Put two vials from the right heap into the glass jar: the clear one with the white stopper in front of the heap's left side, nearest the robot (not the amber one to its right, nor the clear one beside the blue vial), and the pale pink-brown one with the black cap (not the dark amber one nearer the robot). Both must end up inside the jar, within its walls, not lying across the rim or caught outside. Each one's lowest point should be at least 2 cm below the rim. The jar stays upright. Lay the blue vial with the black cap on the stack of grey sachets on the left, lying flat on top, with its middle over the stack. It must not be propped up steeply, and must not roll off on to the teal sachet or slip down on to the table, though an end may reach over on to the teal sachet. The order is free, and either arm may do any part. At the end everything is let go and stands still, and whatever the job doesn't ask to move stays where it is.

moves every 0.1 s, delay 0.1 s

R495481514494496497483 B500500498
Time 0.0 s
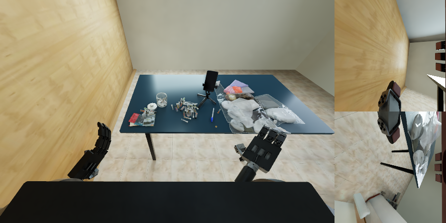C549 R621658324502535593600500498117e622652218 L379659327498561579496579438122e319624219 E500548

R490463528488491494483
R488455534488490495485
R489455534487491495484
R488454534488491495485e472504541
R488454535488490495483e458501541
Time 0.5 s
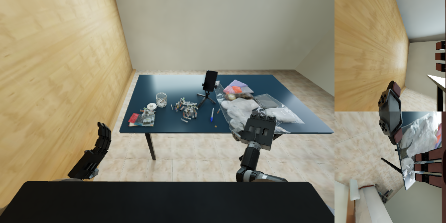C549 R616639339494558581598489515075e617653230 L379659327498561579496579439122e319624219 E500548

R493474520494494499500
R498493505
Re504500504
Re507500507
Re507501507
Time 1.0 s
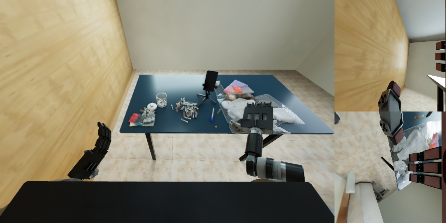C549 R613630345490564576597489523067e606654238 L379659327498561579496579439122e319624219 E500548

B502499505
B503498511
B505497516
B507496519
B508496522
B509495523
B509495524
B509495524
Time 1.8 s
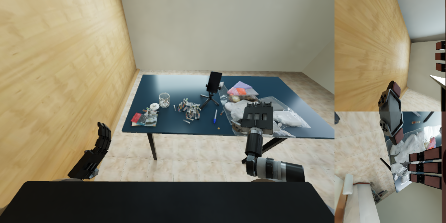C549 R614635344489564576597489523067e606658236 L379664325498561579496579438122e320628216 E500548

B509495524
B509495525
B509495525
B509495525
B509495525
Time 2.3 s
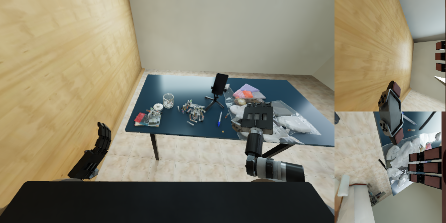C548 R613635344489564576597489524067e606658236 L379664324497561579496579438122e320628215 E500548

B509495525
B509495525
B509495524
B509495524
B509495524
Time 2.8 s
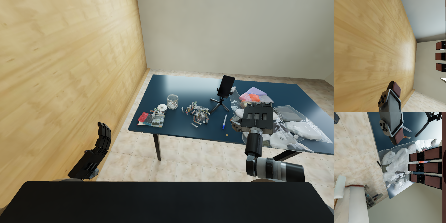C549 R613633344489564576597489523067e606656235 L379662324498561579496579438122e320626215 E500548

B509495524
B509495525
B508495525
B508494525
B508494525
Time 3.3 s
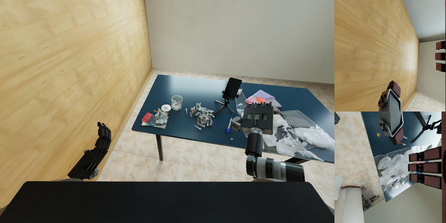C549 R613633344489564576597489523067e606656235 L379662324498561579496579438122e320626215 E500548

B509494525
B509495525
B509495525
B509495525
B509495525
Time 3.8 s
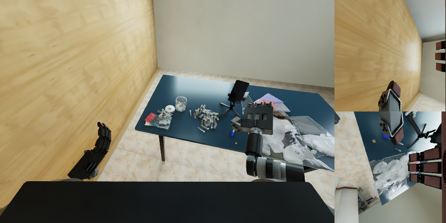C548 R616634345489564576596489524067e610657236 L382663324497561579496579438122e323627215 E500548

B509494525
B509494524
B508494524
B506495519
B505496513
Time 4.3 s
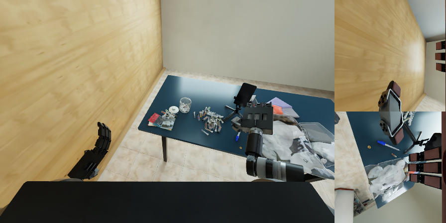C548 R615633343490564576597489522067e607656235 L380662325498561579496579439122e320627218 E500548

B503497508
B502498505
hold
hold
hold
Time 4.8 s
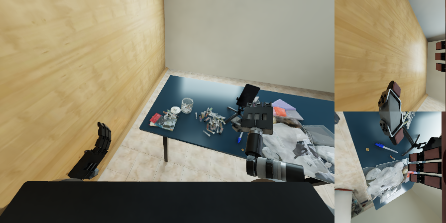C548 R615633342490564576597489522067e607656235 L381662326499561579495579439122e320627218 E500548

R493503504e498500505
R476512514498496502500e497500515
R454522525495492504500e497499529
R439529531494491504500e496497542
R432531533493491502500e495494550
R435532532493492499500e495490555
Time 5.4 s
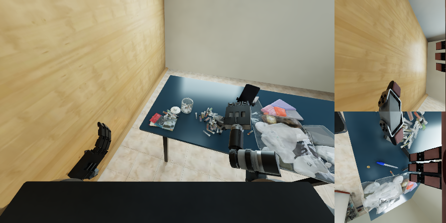C548 R594644353479569569594496533067e605655248 L381662326499561579495579439122e320627218 E500548

R445530530494494496500e496486556
R460526527495497493500e497483555
R476519526497500491500e497480551
R491511524499502491500e498480543
R500505519500503492500e499483532
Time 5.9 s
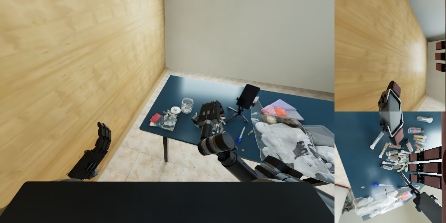C548 R572659368482577561592491539067e604648275 L381662326499561579495579439122e320627218 E500548

R502502512500502495500e499489519
R501500505e500496508
hold
hold
hold
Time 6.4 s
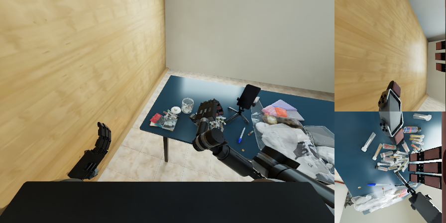C548 R573660372488578561592486536067e604644283 L381662326499561579495579439122e320627218 E500548

hold
R500503505
R501507510
R502508511500499500500
R502507510
R501508505
R500510501
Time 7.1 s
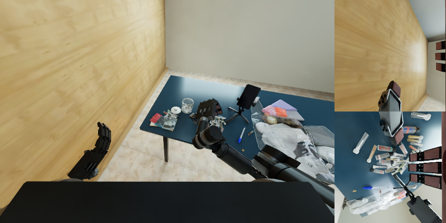C548 R573663376487578561592486537067e604643284 L381662326499561579495579439122e320627218 E500548

R500509500
R501506500e498504492
R502503501500499500491e499504493
R503502501500500500491
R504501502500500500493
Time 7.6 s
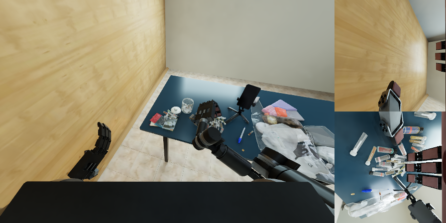C548 R574667377487578561592486538058e604644282 L381662326499561579495579439122e320627218 E500548

R503501503500500500492
R502501502
hold
R500491500
R500483500
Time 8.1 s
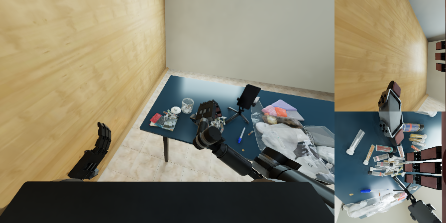C548 R575666378487578561592486538050e604644282 L381662326499561579495579439122e320627218 E500548

R490479508
R481477516
R475474520500493500500
R473472522500486500500
R474472522501483500500
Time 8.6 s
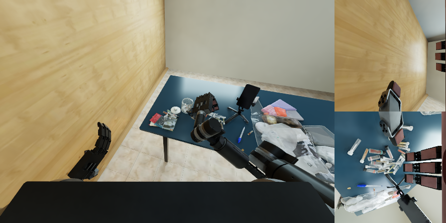C548 R566654384483578560588486545050e601639289 L381662326499561579495579439122e320627218 E500548

R474473522501483500500
R477476520500485501500
R479477519500486501500
R485482515500489500500e503496504
R489487511500493500500e499500500
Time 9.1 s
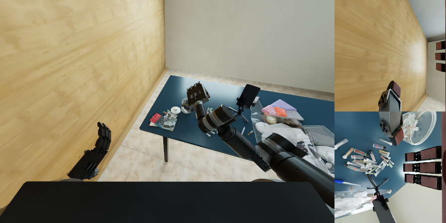C548 R554642395466578552572485568050e607634296 L381662326499561579495579439122e320627218 E500548

R494496504500497501500
R499499501
hold
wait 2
R504501496500503500518
R507503491500506500518
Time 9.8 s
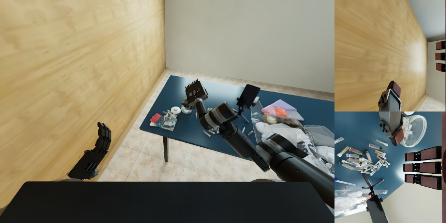C548 R552640397464578551569486571056e606634296 L381662326499561579495579439122e320627218 E500548

R507504489500506500505
R507504489500506500500
R507504489500506500500e488508488
R504503493500504500500e490507489
R504504493499504500500
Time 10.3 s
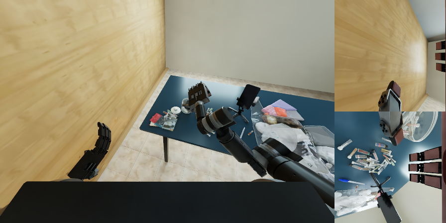C548 R556641391470578555577485563067e602637292 L381662326499561579495579439122e320627218 E500548

R507504491500506500500
R507505489500507500500
R507505489500506500500
R507505489500506500500
R504503493500504500500
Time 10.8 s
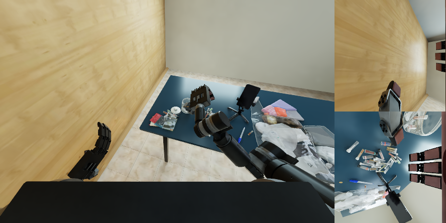C548 R560644386476578558583485553067e598639288 L381662326499561579495579439122e320627218 E500548

R503504494500504500500
R506506492500506500500
R506507490500506500500
R507507490500506500500
R507507490499507500500
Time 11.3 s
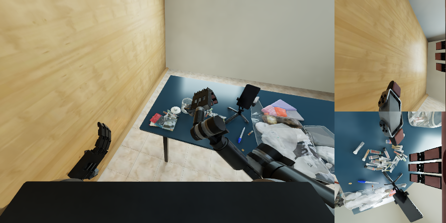C548 R563646382482578560588485545067e595640286 L381662326499561579495579439122e320627218 E500548

R504504494499504500500
R503505495500503500500
R505509493500505500500
R506510492500506500500
R505508492500505500500
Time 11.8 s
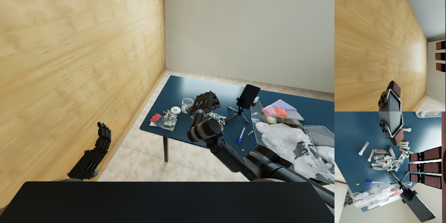C548 R566650378488578561592486536067e592641284 L381662326499561579495579439122e320627218 E500548

R505508493500505500500
R505507494500505500500
R503506495500503500500
R502505495500503500500
R503505495500503500500e500498503
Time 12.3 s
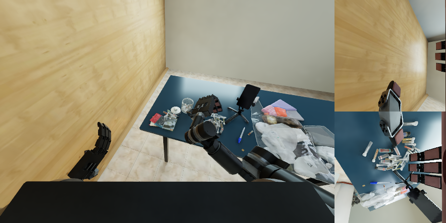C548 R568654375493578562595486528067e590641282 L381662326499561579495579439122e320627218 E500548

R503505496500503500500e501498504
R503504498
R502504497500502500500
R502504497500503500500
R502504497
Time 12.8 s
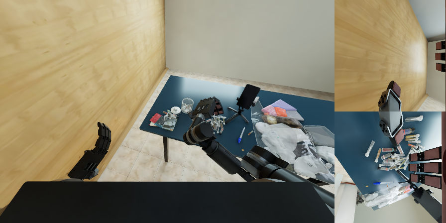C548 R570656373496578563596486523067e590641282 L381662326499561579495579439122e320627218 E500548

R502503498500501499500
R502503498500502500500
R501503498
R501502498500501500500e501497505
R501502498e502497506
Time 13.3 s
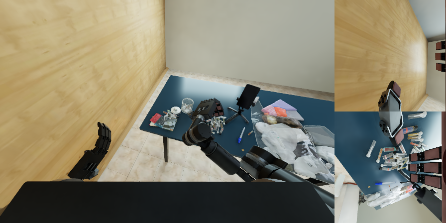C548 R571658371498578563597486521067e589641282 L381662326499561579495579439122e320627218 E500548

R501501500500501499500
R501502499
R501501499500501500500
R501501499
R501502499500501500500
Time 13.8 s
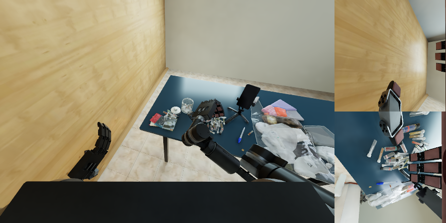C548 R571659371499578563597485519067e589641283 L381662326499561579495579439122e320627218 E500548

R501502499
R501502498500501500500
R501502498
R500502499500501500500e501497506
R501502499500502500500e501496507
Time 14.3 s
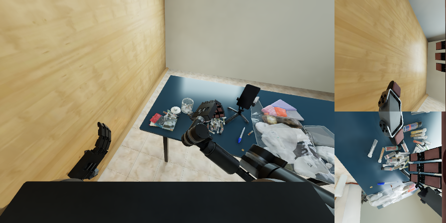C548 R572660370500578563597486517067e589641283 L381662326499561579495579439122e320627218 E500548

hold
hold
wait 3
R500501501
R501502502
R501501502
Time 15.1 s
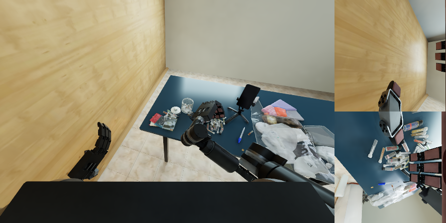C548 R572660370501578563598486516067e589640285 L381662326499561579495579439122e320627218 E500548

R501501502
R501502501
R501502501
R501501502
R501501502
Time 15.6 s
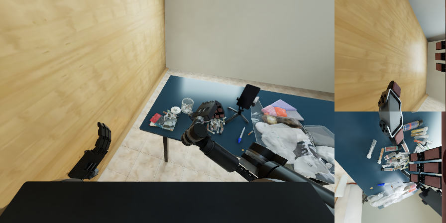C548 R572661371501578563598486516067e589640285 L381662326499561579495579439122e320627218 E500548

R501502501
R501502501
R501502502
R502502502
R502501501
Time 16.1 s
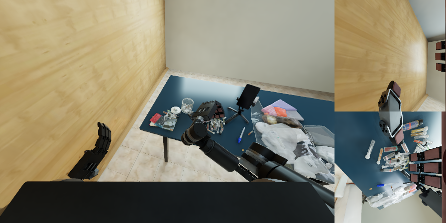C548 R573662372501578563598486516067e590640285 L381662326499561579495579439122e320627218 E500548

R501501501
R500502501
R500503501
R500502501
R500502500
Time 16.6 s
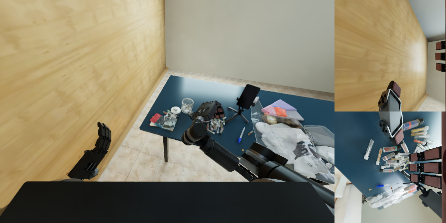C548 R573663372501578563598486516067e590640285 L381662326499561579495579439122e320627218 E500548

R500502500
R500503501
R500502501
R500501500
R500502500
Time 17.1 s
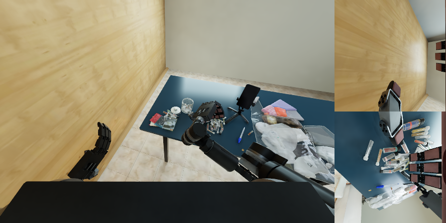C548 R573664373501578563598486516067e590640285 L381662326499561579495579439122e320627218 E500548

R500503500
R499502499
R498501499
R498500499
R500500500
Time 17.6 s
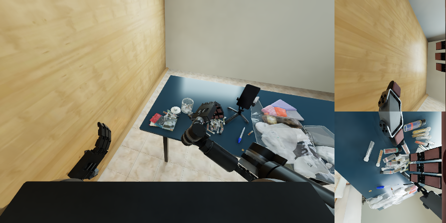C548 R573665373501578563598485516067e589640285 L381662326499561579495579439122e320627218 E500548

R500500500
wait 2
R499500499
R498500499
R498500499
R498500499
hold
R499500500
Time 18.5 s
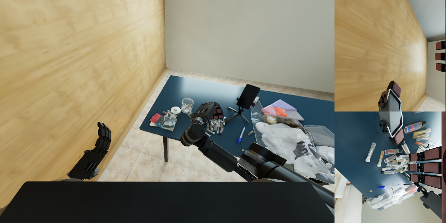C548 R572665372501578563598486516067e589640285 L381662326499561579495579439122e320627218 E500548

R498501499
R498501499
R498501499
R500500500
R500500500
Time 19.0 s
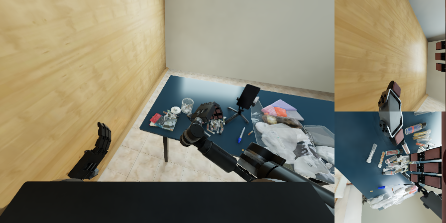C548 R571665372501578563598485516067e588639284 L381662326499561579495579439122e320627218 E500548

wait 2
R498500499500502500500
R495500498500503500500
R494500498
R495501498
R496501499
R496501499
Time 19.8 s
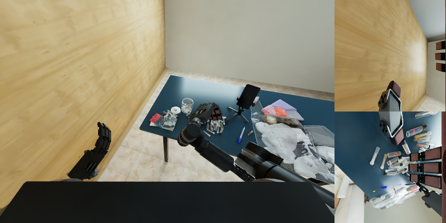C548 R569665371503578563598485513067e585638285 L381662326499561579495579439122e320627218 E500548

R496501498
R497501498
R498501499
R499501501
R500501502
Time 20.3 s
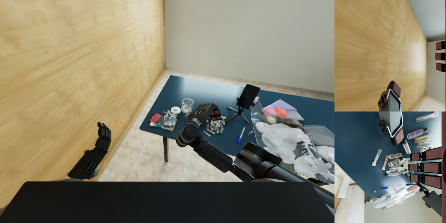C548 R568666370503578563598485513067e583638284 L381662326499561579495579439122e320627218 E500548

R501501502
hold
R501501501
R501501502
R501501502
R501501502
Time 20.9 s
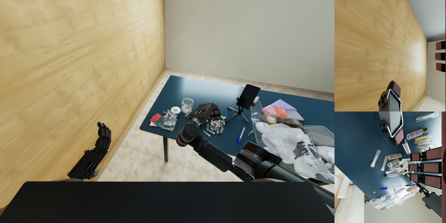C548 R568666371503578563598485513067e583638285 L381662326499561579495579439122e320627218 E500548

R501501502
R501501502
R501501501
R501502501
hold
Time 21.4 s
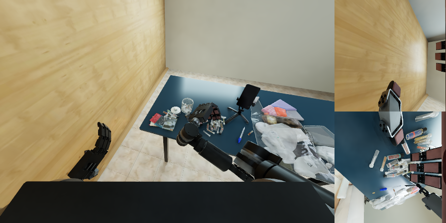C548 R568667372503578563598486513067e583637285 L381662326499561579495579439122e320627218 E500548

hold
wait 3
R499500500500502500500
R498499500500504500500
R497498500500505500500
R498499500500504500500
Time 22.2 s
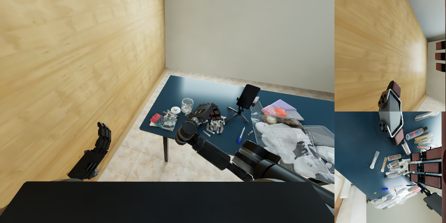C548 R568667372506578563599486509067e581636286 L381662326499561579495579439122e320627218 E500548

R498499501
R499499502
R499500502
hold
R500501500
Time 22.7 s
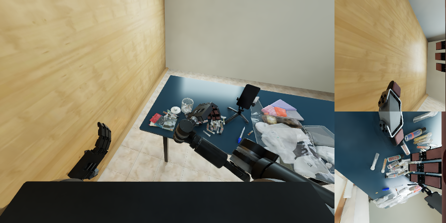C548 R568667373507578563599485507067e578634287 L381662326499561579495579439122e320627218 E500548

R500502500
hold
R500501500
R500502500
hold
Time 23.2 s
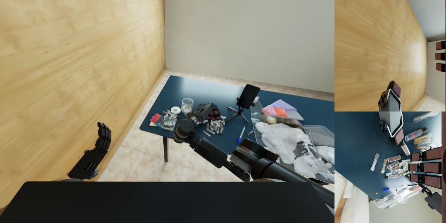C548 R568668373507578563599486507067e578634287 L381662326499561579495579439122e320627218 E500548

R499501500
R500500500
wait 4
R500500501
R501500501
R502500501500501500500
hold
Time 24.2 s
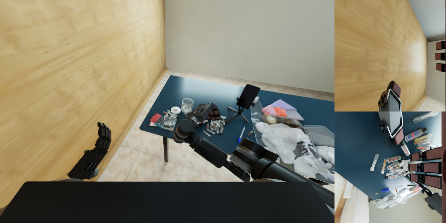C548 R568668373507578563599486507067e578634287 L381662326499561579495579439122e320627218 E500548

R501500501500501500491
R501500501500500500491
R501500500499500500495
R501500500500500500494
R501500500500500500493
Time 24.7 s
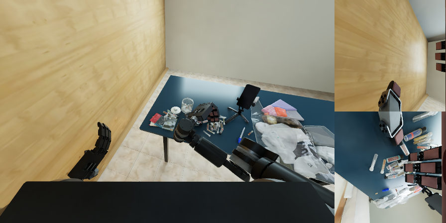C548 R568668374508578562599486506053e578633287 L381662326499561579495579439122e320627218 E500548

R501500500500500500493
hold
hold
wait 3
R500491500
R500483500
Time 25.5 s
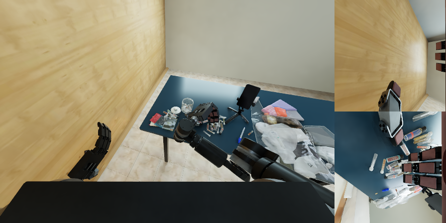C548 R569667373508578562599486506046e578633288 L381662326499561579495579439122e320627218 E500548

R491479510
R483477519
R478473524500493500500
R477472526500486500500
R478473526500483501500
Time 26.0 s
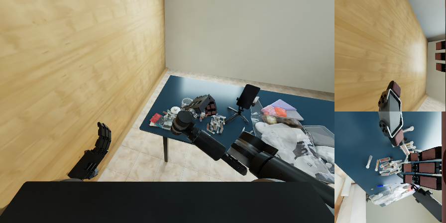C548 R561655382503578562598485513046e575627293 L381662326499561579495579439122e320627218 E500548

R478473526500483501500
R480476524501484500500
R482478522501486500500
R487484517500490501500e504500502
R491488513500492501500e501501499
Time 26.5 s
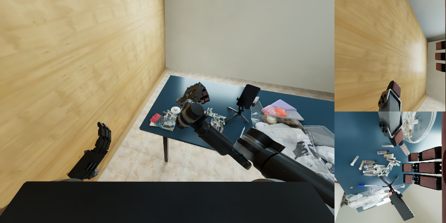C548 R551643394485578561590485541046e581626297 L381662326499561579495579439122e320627218 E500548

R495495505500496500500
R499499501
hold
hold
hold
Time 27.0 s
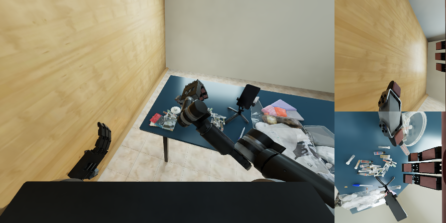C548 R549641396482578560588486545046e582626297 L381662326499561579495579439122e320627218 E500548

R491502510500495500500e505497505
R476507526500486500500e513493513
R477508527500485500500e515492515
R491504513500493500500e509496508
R499500503
hold
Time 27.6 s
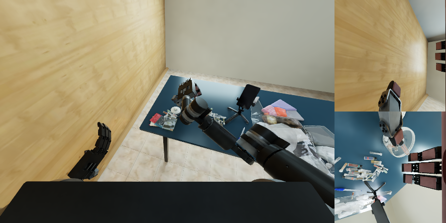C548 R541643405472578556579486559046e586624301 L381662326499561579495579439122e320627218 E500548

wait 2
R500502500
R499504501
R499503500500500500523
R500501500500500500523e496503495
R500500500500500500507e496503496
hold
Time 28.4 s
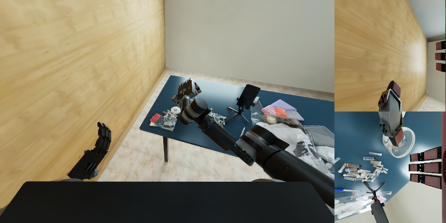C548 R541644405472578556579486559068e585625300 L381662326499561579495579439122e320627218 E500548

hold
hold
R500494500
R500488500
R507484493
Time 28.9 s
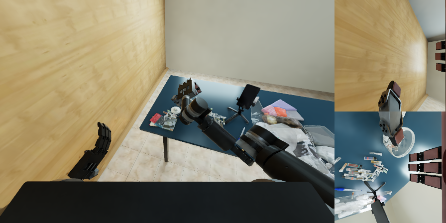C548 R541642405472578556579486559067e586625300 L381662326499561579495579439122e320627218 E500548

R514481486e508512491
R518481483501493503500e527524485
R518483482502485506500
R514491490502491504500
R506499498
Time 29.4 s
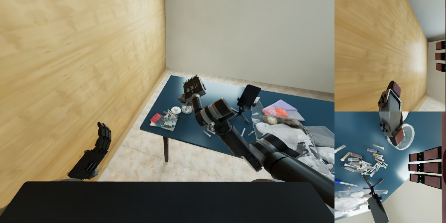C548 R548633398462576553572488568067e597632296 L381662326499561579495579439122e320627218 E500548

hold
hold
hold
R503503501501499500500e506502499
R512511504503496502500e523509494
R523521505505493503500e544516485
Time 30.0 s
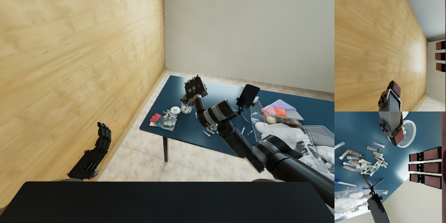C548 R549634398460574554570487570067e603634294 L381662326499561579495579439122e320627218 E500548

R531531500505489504500e561520476
R534539489504486504500e572519467
R534543475503484504500e576514459
R529542463501483503500e573507454
R525539457498485502500e563500456
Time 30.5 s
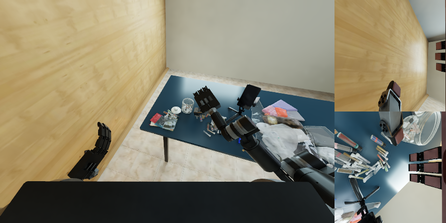C548 R563651392440565546551487585068e635642279 L381662326499561579495579439122e320627218 E500548

R518531459497488502500e549496464
R511518472498492501500e530496477
R505507489499497500500e512498490
R502502499
hold
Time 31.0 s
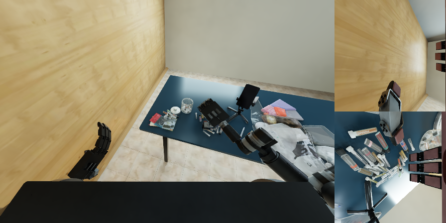C548 R569662378432565534538491592068e653642265 L381662326499561579495579439122e320627218 E500548

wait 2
R499500500
R499500501
R499501502
R498501502
R498501502
R498501502
R499501502500499500500
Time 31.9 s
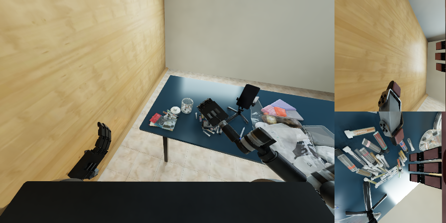C548 R568662379432565534538491592068e652642266 L381662326499561579495579439122e320627218 E500548

R499501502
R499501502
R498501501
R498501501
R499501502
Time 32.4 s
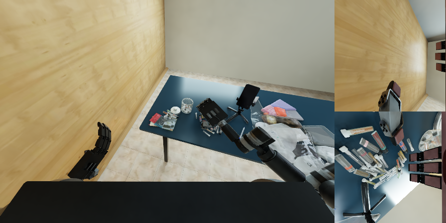C548 R567663379432565534537491592068e652642267 L381662326499561579495579439122e320627218 E500548

R499501502
R498501502501499500500
R498501502
R499502502
R499501501
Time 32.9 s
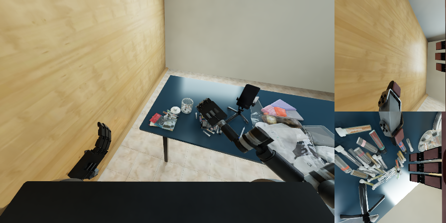C548 R566663380431564534536490593068e651642267 L381662326499561579495579439122e320627218 E500548

R499501501
R498501502
R498501502
R499501502
R499501502500499500500
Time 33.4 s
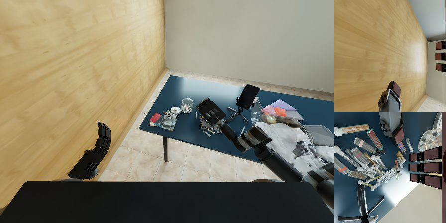C548 R566664381431564534536490593068e650642267 L381662326499561579495579439122e320627218 E500548

R498501502
R499501502
R499501501
R499501502
R498501502
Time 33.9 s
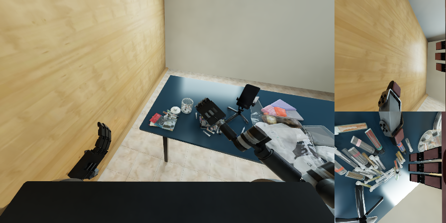C548 R565664382431564533535490593068e650642268 L381662326499561579495579439122e320627218 E500548

R498501502
R498501502
R499501501500499500500
R499501501
hold
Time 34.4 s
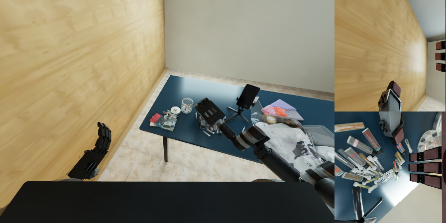C548 R565665383431564533535490593068e649642269 L381662326499561579495579439122e320627218 E500548

R500502500
R500503500
R500503500
R500502500
R500502500
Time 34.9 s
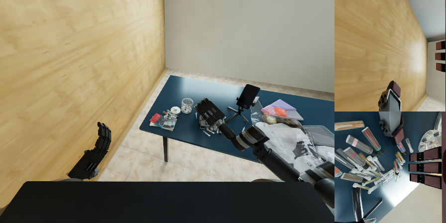C548 R565666383431564533534490593068e649643268 L381662326499561579495579439122e320627218 E500548

R499502500
R499502500
R500503500
R500503500
R500502500
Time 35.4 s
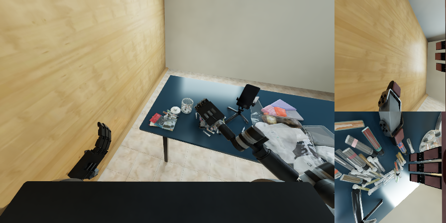C548 R564667383431564533534490593068e648643268 L381662326499561579495579439122e320627218 E500548

R500502500
R500502500
R500502500
R500500500
hold
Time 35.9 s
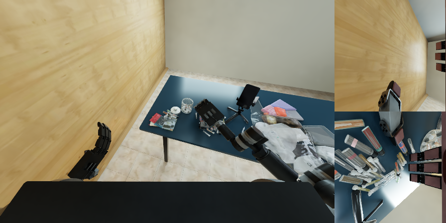C548 R565668383431564533535490593068e648644267 L381662326499561579495579439122e320627218 E500548

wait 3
R501501500
R502502500500499500500
R501502500500499500491
R501501501500500500491
R500500501500500500495
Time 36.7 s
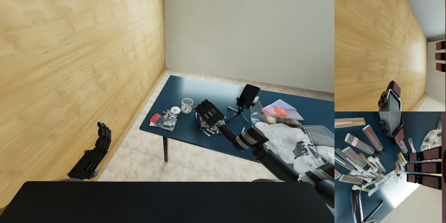C548 R565668383430564532534490594058e649643267 L381662326499561579495579439122e320627218 E500548

R500500501500500500494
R500500501500500500495
R500500500499500500494
R500492500
R500483500
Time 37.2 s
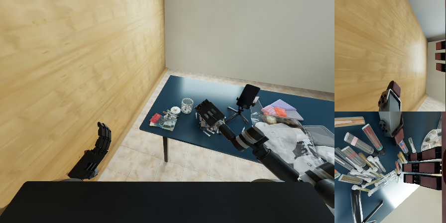C548 R565668383430564532534491594047e649643268 L381662326499561579495579439122e320627218 E500548

R500476485
R500473469
R492471463501498500500
R483469462
R473469467500497500500
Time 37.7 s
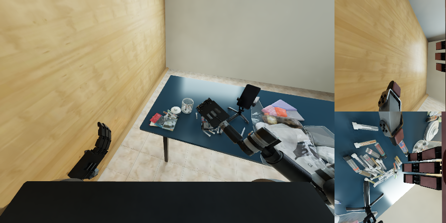C548 R563654371430565531533490594047e655639269 L381662326499561579495579439122e320627218 E500548

R465469472500496500500
R464471479500496500500
R464475484500496501500
R472481489e475507509
R479486491e478508503
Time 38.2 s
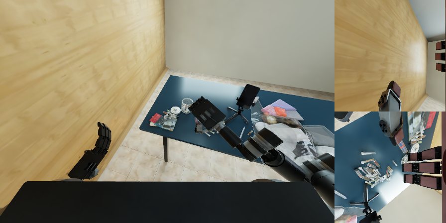C548 R546640359429565527527490596047e648639277 L381662326499561579495579439122e320627218 E500548

R489493495
R497497499
hold
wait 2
R496503503e498500502
R485512509498500502500e488502506
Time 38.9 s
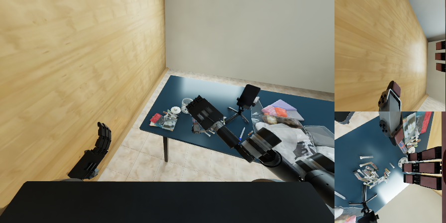C548 R542638357428564527527490596047e641641278 L381662326499561579495579439122e320627218 E500548

R471524516497501503500e474504509
R459533519497502502500e462505512
R449537518e454504513
R444537514e451502512
R445534509501499498500e452500510
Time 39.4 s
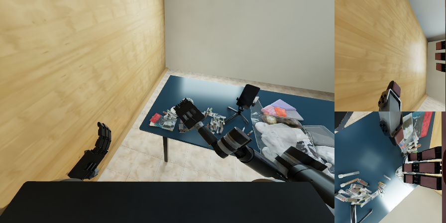C548 R522653366426563526529495595047e626643283 L381662326499561579495579439122e320627218 E500548

R450528505503498497500e457499508
R460520502504497497500e466498505
R476511500503498498500e480498502
R491504499e492499501
R498500499
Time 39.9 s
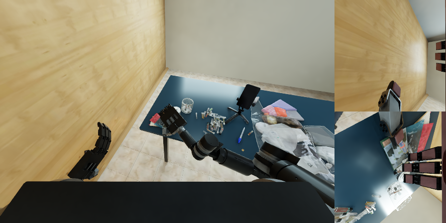C548 R503664369428564526526490596047e609642286 L381662326499561579495579439122e320627218 E500548

hold
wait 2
R500501500500501500500
R501501499500502500500
R501501498500503500500
R501501498500503500500e488513476
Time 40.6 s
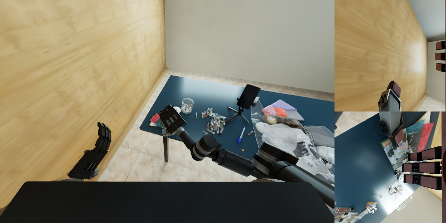C548 R503664368428564528528490595047e608643285 L381662326499561579495579439122e320627218 E500548

R501501498499503500500e487515472
R502503498
R500502499
Re496505489
R500502500e495506486
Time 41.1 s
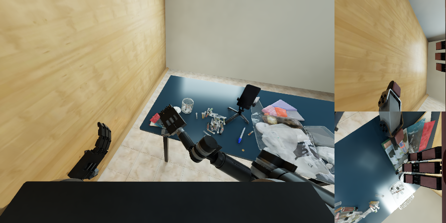C548 R504664368429564530531490594047e604647278 L381662326499561579495579439122e320627218 E500548

R500503499
R500503500
R500503500
R500502500
R500500500
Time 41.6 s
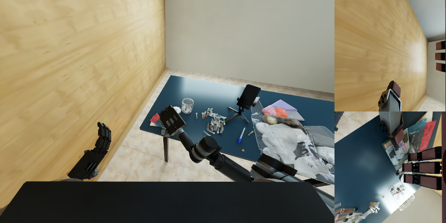C548 R504666368429564530532491594047e603648275 L381662326499561579495579439122e320627218 E500548

hold
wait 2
R500500500500497500512
R500501500500494500512
R501500500500496500513
R501500499500499500508e500503493
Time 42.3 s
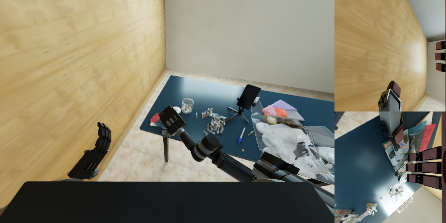C548 R503666368428564526527491596062e605648276 L381662326499561579495579439122e320627218 E500548

R500493499e497503494
R500487499
R509482498
R519482496
R524482495501493498500
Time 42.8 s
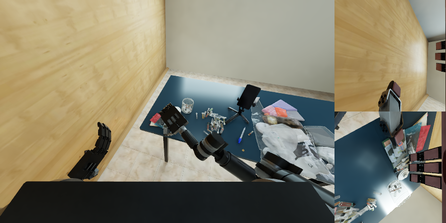C548 R506660367428564526526491596067e609647278 L381662326499561579495579439122e320627218 E500548

R524482495501485495500
R517489500501491496500
R507496504e508498502
Re499504495
hold
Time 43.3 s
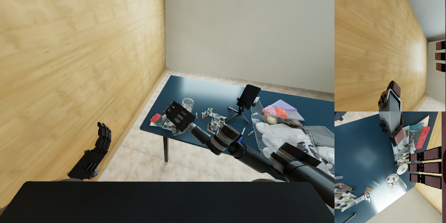C548 R513654365428567517513489598067e625641286 L381662326499561579495579439122e320627218 E500548

hold
hold
R501499501501500501500e502501499
R504495505502499503500e506501497
R509490509503499504500e512501496
R515485513505499506500e517500494
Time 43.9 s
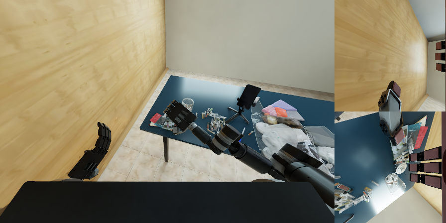C548 R514653367426565518513487598067e627641285 L381662326499561579495579439122e320627218 E500548

R519481514507497507500e522500492
R524480514508496506500e526499490
R528480512508495506500e529498488
R530482507508493504500e531497486
R533487502508491501500e533496485
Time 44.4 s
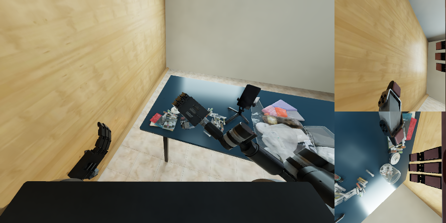C548 R525642372417552519506476597067e639641280 L381662326499561579495579439122e320627218 E500548

R535492497507490499500e534494483
R537499492506489496500e533494481
R539507486505488493500e533493479
R542515482502488491500e533491479
R543521480499489489500e531489480
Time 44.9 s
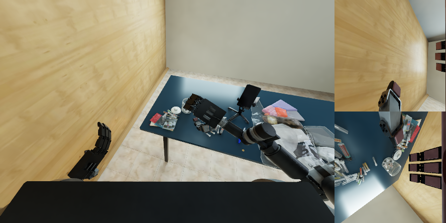C548 R543641367417556505483467593067e656637270 L381662326499561579495579439122e320627218 E500548

R544526479498490487500e528489481
R545528479497491486500e525489481
R545528480495493486500e522489483
R541525481495495487500e519489485
R535521484496497489500e515491487
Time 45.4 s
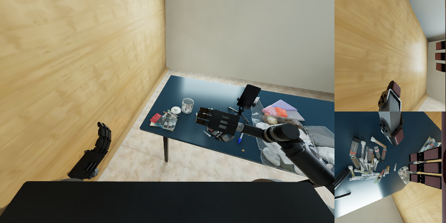C548 R566655355433573487460480590067e669632261 L381662326499561579495579439122e320627218 E500548

R527516488496498492500e511493491
R516509493498498496500e506496495
R507503498e502499498
hold
hold
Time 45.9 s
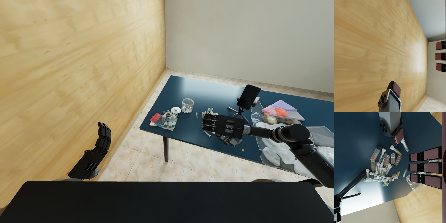C548 R575661350441579481456488589067e674629258 L381662326499561579495579439122e320627218 E500548

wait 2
R499500500
R498501501
R498501501
R498501500
R498501500
R498502500
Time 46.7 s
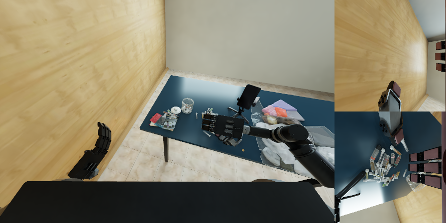C548 R575661350441579481456488589067e673630258 L381662326499561579495579439122e320627218 E500548

R498502500500501500500
R498501500
R498501500
R498502500
R498502500
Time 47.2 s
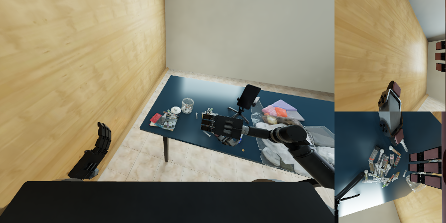C548 R574662350441579482456488589067e673630258 L381662326499561579495579439122e320627218 E500548

R498501500
R498501501
R497501501
R498501500
R498502500
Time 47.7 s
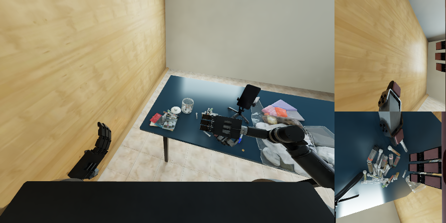C548 R573662351441579482456488589067e672631258 L381662326499561579495579439122e320627218 E500548

R498502500
R498501500500501500500
R498501500
R498502500
R498502500
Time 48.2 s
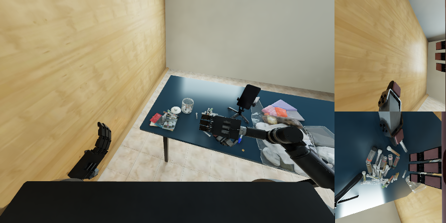C548 R572663351441579482457488590067e671631258 L381662326499561579495579439122e320627218 E500548

R498501500
R498501500
R498501500
R498501500
R499502500
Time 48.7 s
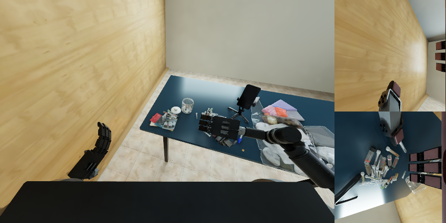C548 R571664351441579482457488590067e671632259 L381662326499561579495579439122e320627218 E500548

R499503500
R499503500
R500502500
R500502500
R500502500
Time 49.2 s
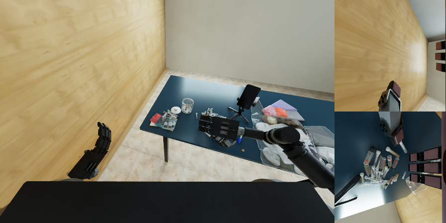C548 R570665351441579482457488590067e670632259 L381662326499561579495579439122e320627218 E500548

R500502500
R500503500
R500503500
R500502499
R500502499
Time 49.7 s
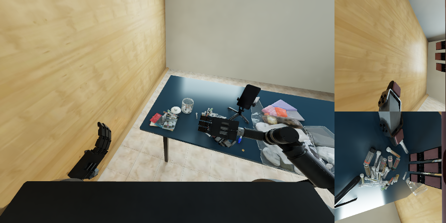C548 R570666351441579482457488590067e670633258 L381662326499562579495579439122e320627218 E500548

R500502500
R499502500
R500500500
R500500500
R500500500
R500499500
R499501500500502500500
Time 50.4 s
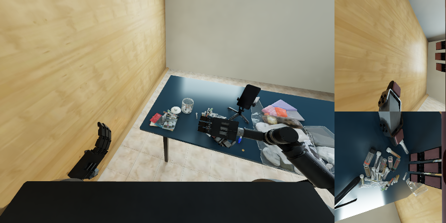C548 R570667351441579482457488590067e670633258 L381662326499562579495579439122e320627218 E500548

R499502499500505500500
R499502498500503500492
R499501499500500499492
R499501501500500500495
R499500501500500500493
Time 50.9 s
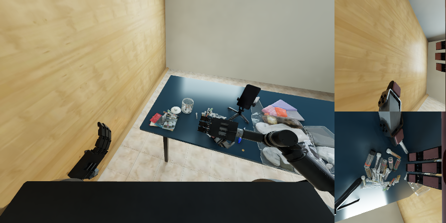C548 R570667351440579485461488591056e670633257 L381662326499562579495579439122e320627218 E500548

R499500501500500500493
R499500501500500500494
R500491500
R500482500
R495478512
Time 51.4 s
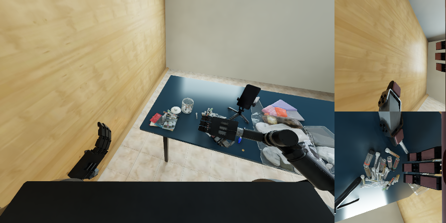C548 R570665351440578484461489591047e670633259 L381662326499562579495579439122e320627218 E500548

R489476522
R485473528501503500500
R484472531502506500500
R483472531503507500500
R483472531502508500500
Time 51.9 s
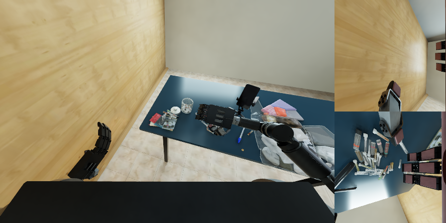C548 R559649364439578488467488594046e661628270 L376660325499562579495579439122e316624217 E500548

R484475529502507501500
R485477526502506501500
R489483520501505500500
R491487515501504500500
R495493507
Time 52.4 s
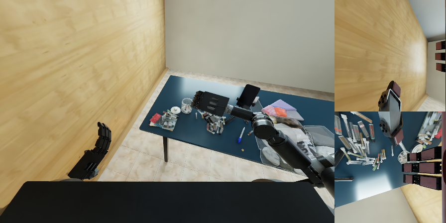C548 R552638377438578497479486597046e650630280 L376660325498561579495579439122e316624217 E500548

R498498501
hold
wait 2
R498501505e498499503
R493503517e491497512
R487504530e482495521
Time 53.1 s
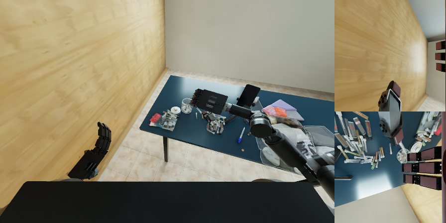C548 R551638380438578499480486597046e647630283 L376660325499561579495579439122e316624217 E500548

R482504538e475492528
R478504542e470489531
R476503542e469487531
R477501537e471486528
R481500528e477487521
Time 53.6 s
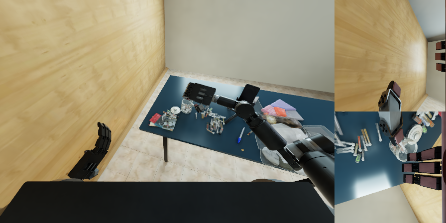C548 R541640401438578499480486597047e634625297 L376660325498561579495579439122e316624217 E500548

R488500516e486492513
R495499506e494497505
hold
hold
hold
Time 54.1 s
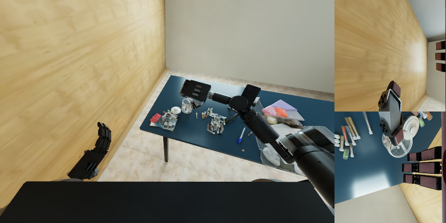C548 R537640407437578498480486597047e628622302 L376660325498561579495579439122e316624217 E500548

hold
R501502499
R501504499
R501503499500500500522
R501501499500500500522e496504497
R500500500500500500507e495504498
hold
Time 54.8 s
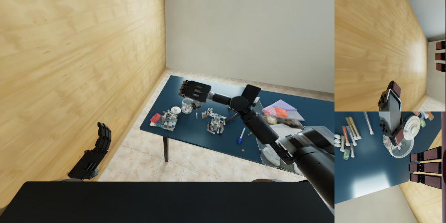C548 R537641407438578498480486597068e628623301 L376660325498561579495579439122e316624217 E500548

hold
hold
R500495500500500500513
R500488500500500500513
R505478486
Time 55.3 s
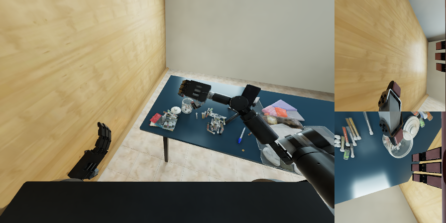C548 R537640406437578498480486597079e628624300 L376660325498561579495579439122e316624217 E500548

R511472472e509512485
R514472467e508515482
R513471466
R514471465
R514471464
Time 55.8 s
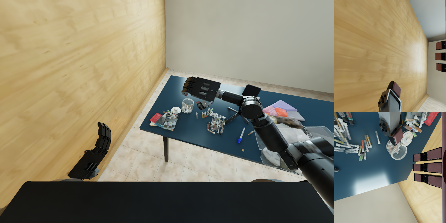C548 R542625391437578498480487597080e632627295 L376660325498561579495579439122e316624217 E500548

R508483480
R503495496
hold
Re496503499
Re496503499
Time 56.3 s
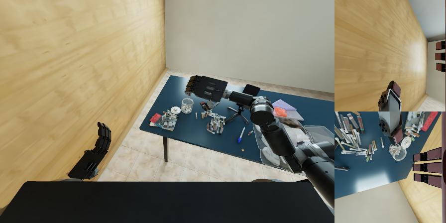C548 R545619384438578498480486597080e636628292 L376660325498561579495579439122e316624217 E500548

hold
hold
hold
hold
hold
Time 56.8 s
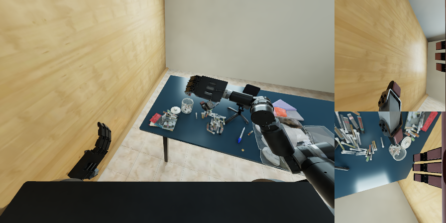C548 R545619384437578498480486597080e635629292 L376660325498561579495579439122e316624217 E500548

hold
hold
hold
hold
hold
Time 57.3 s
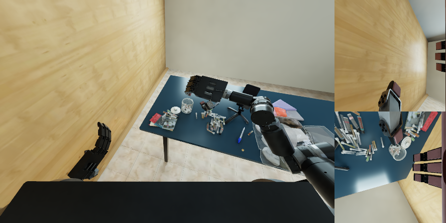C548 R545619384437578498480486597080e635629292 L376660325498561579495579439122e316624217 E500548

hold
hold
hold
hold
hold
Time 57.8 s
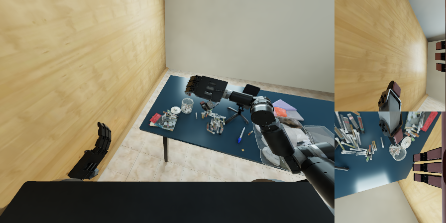C548 R545619384437578498480486597080e635629292 L376660325498561579495579439122e316624217 E500548

done
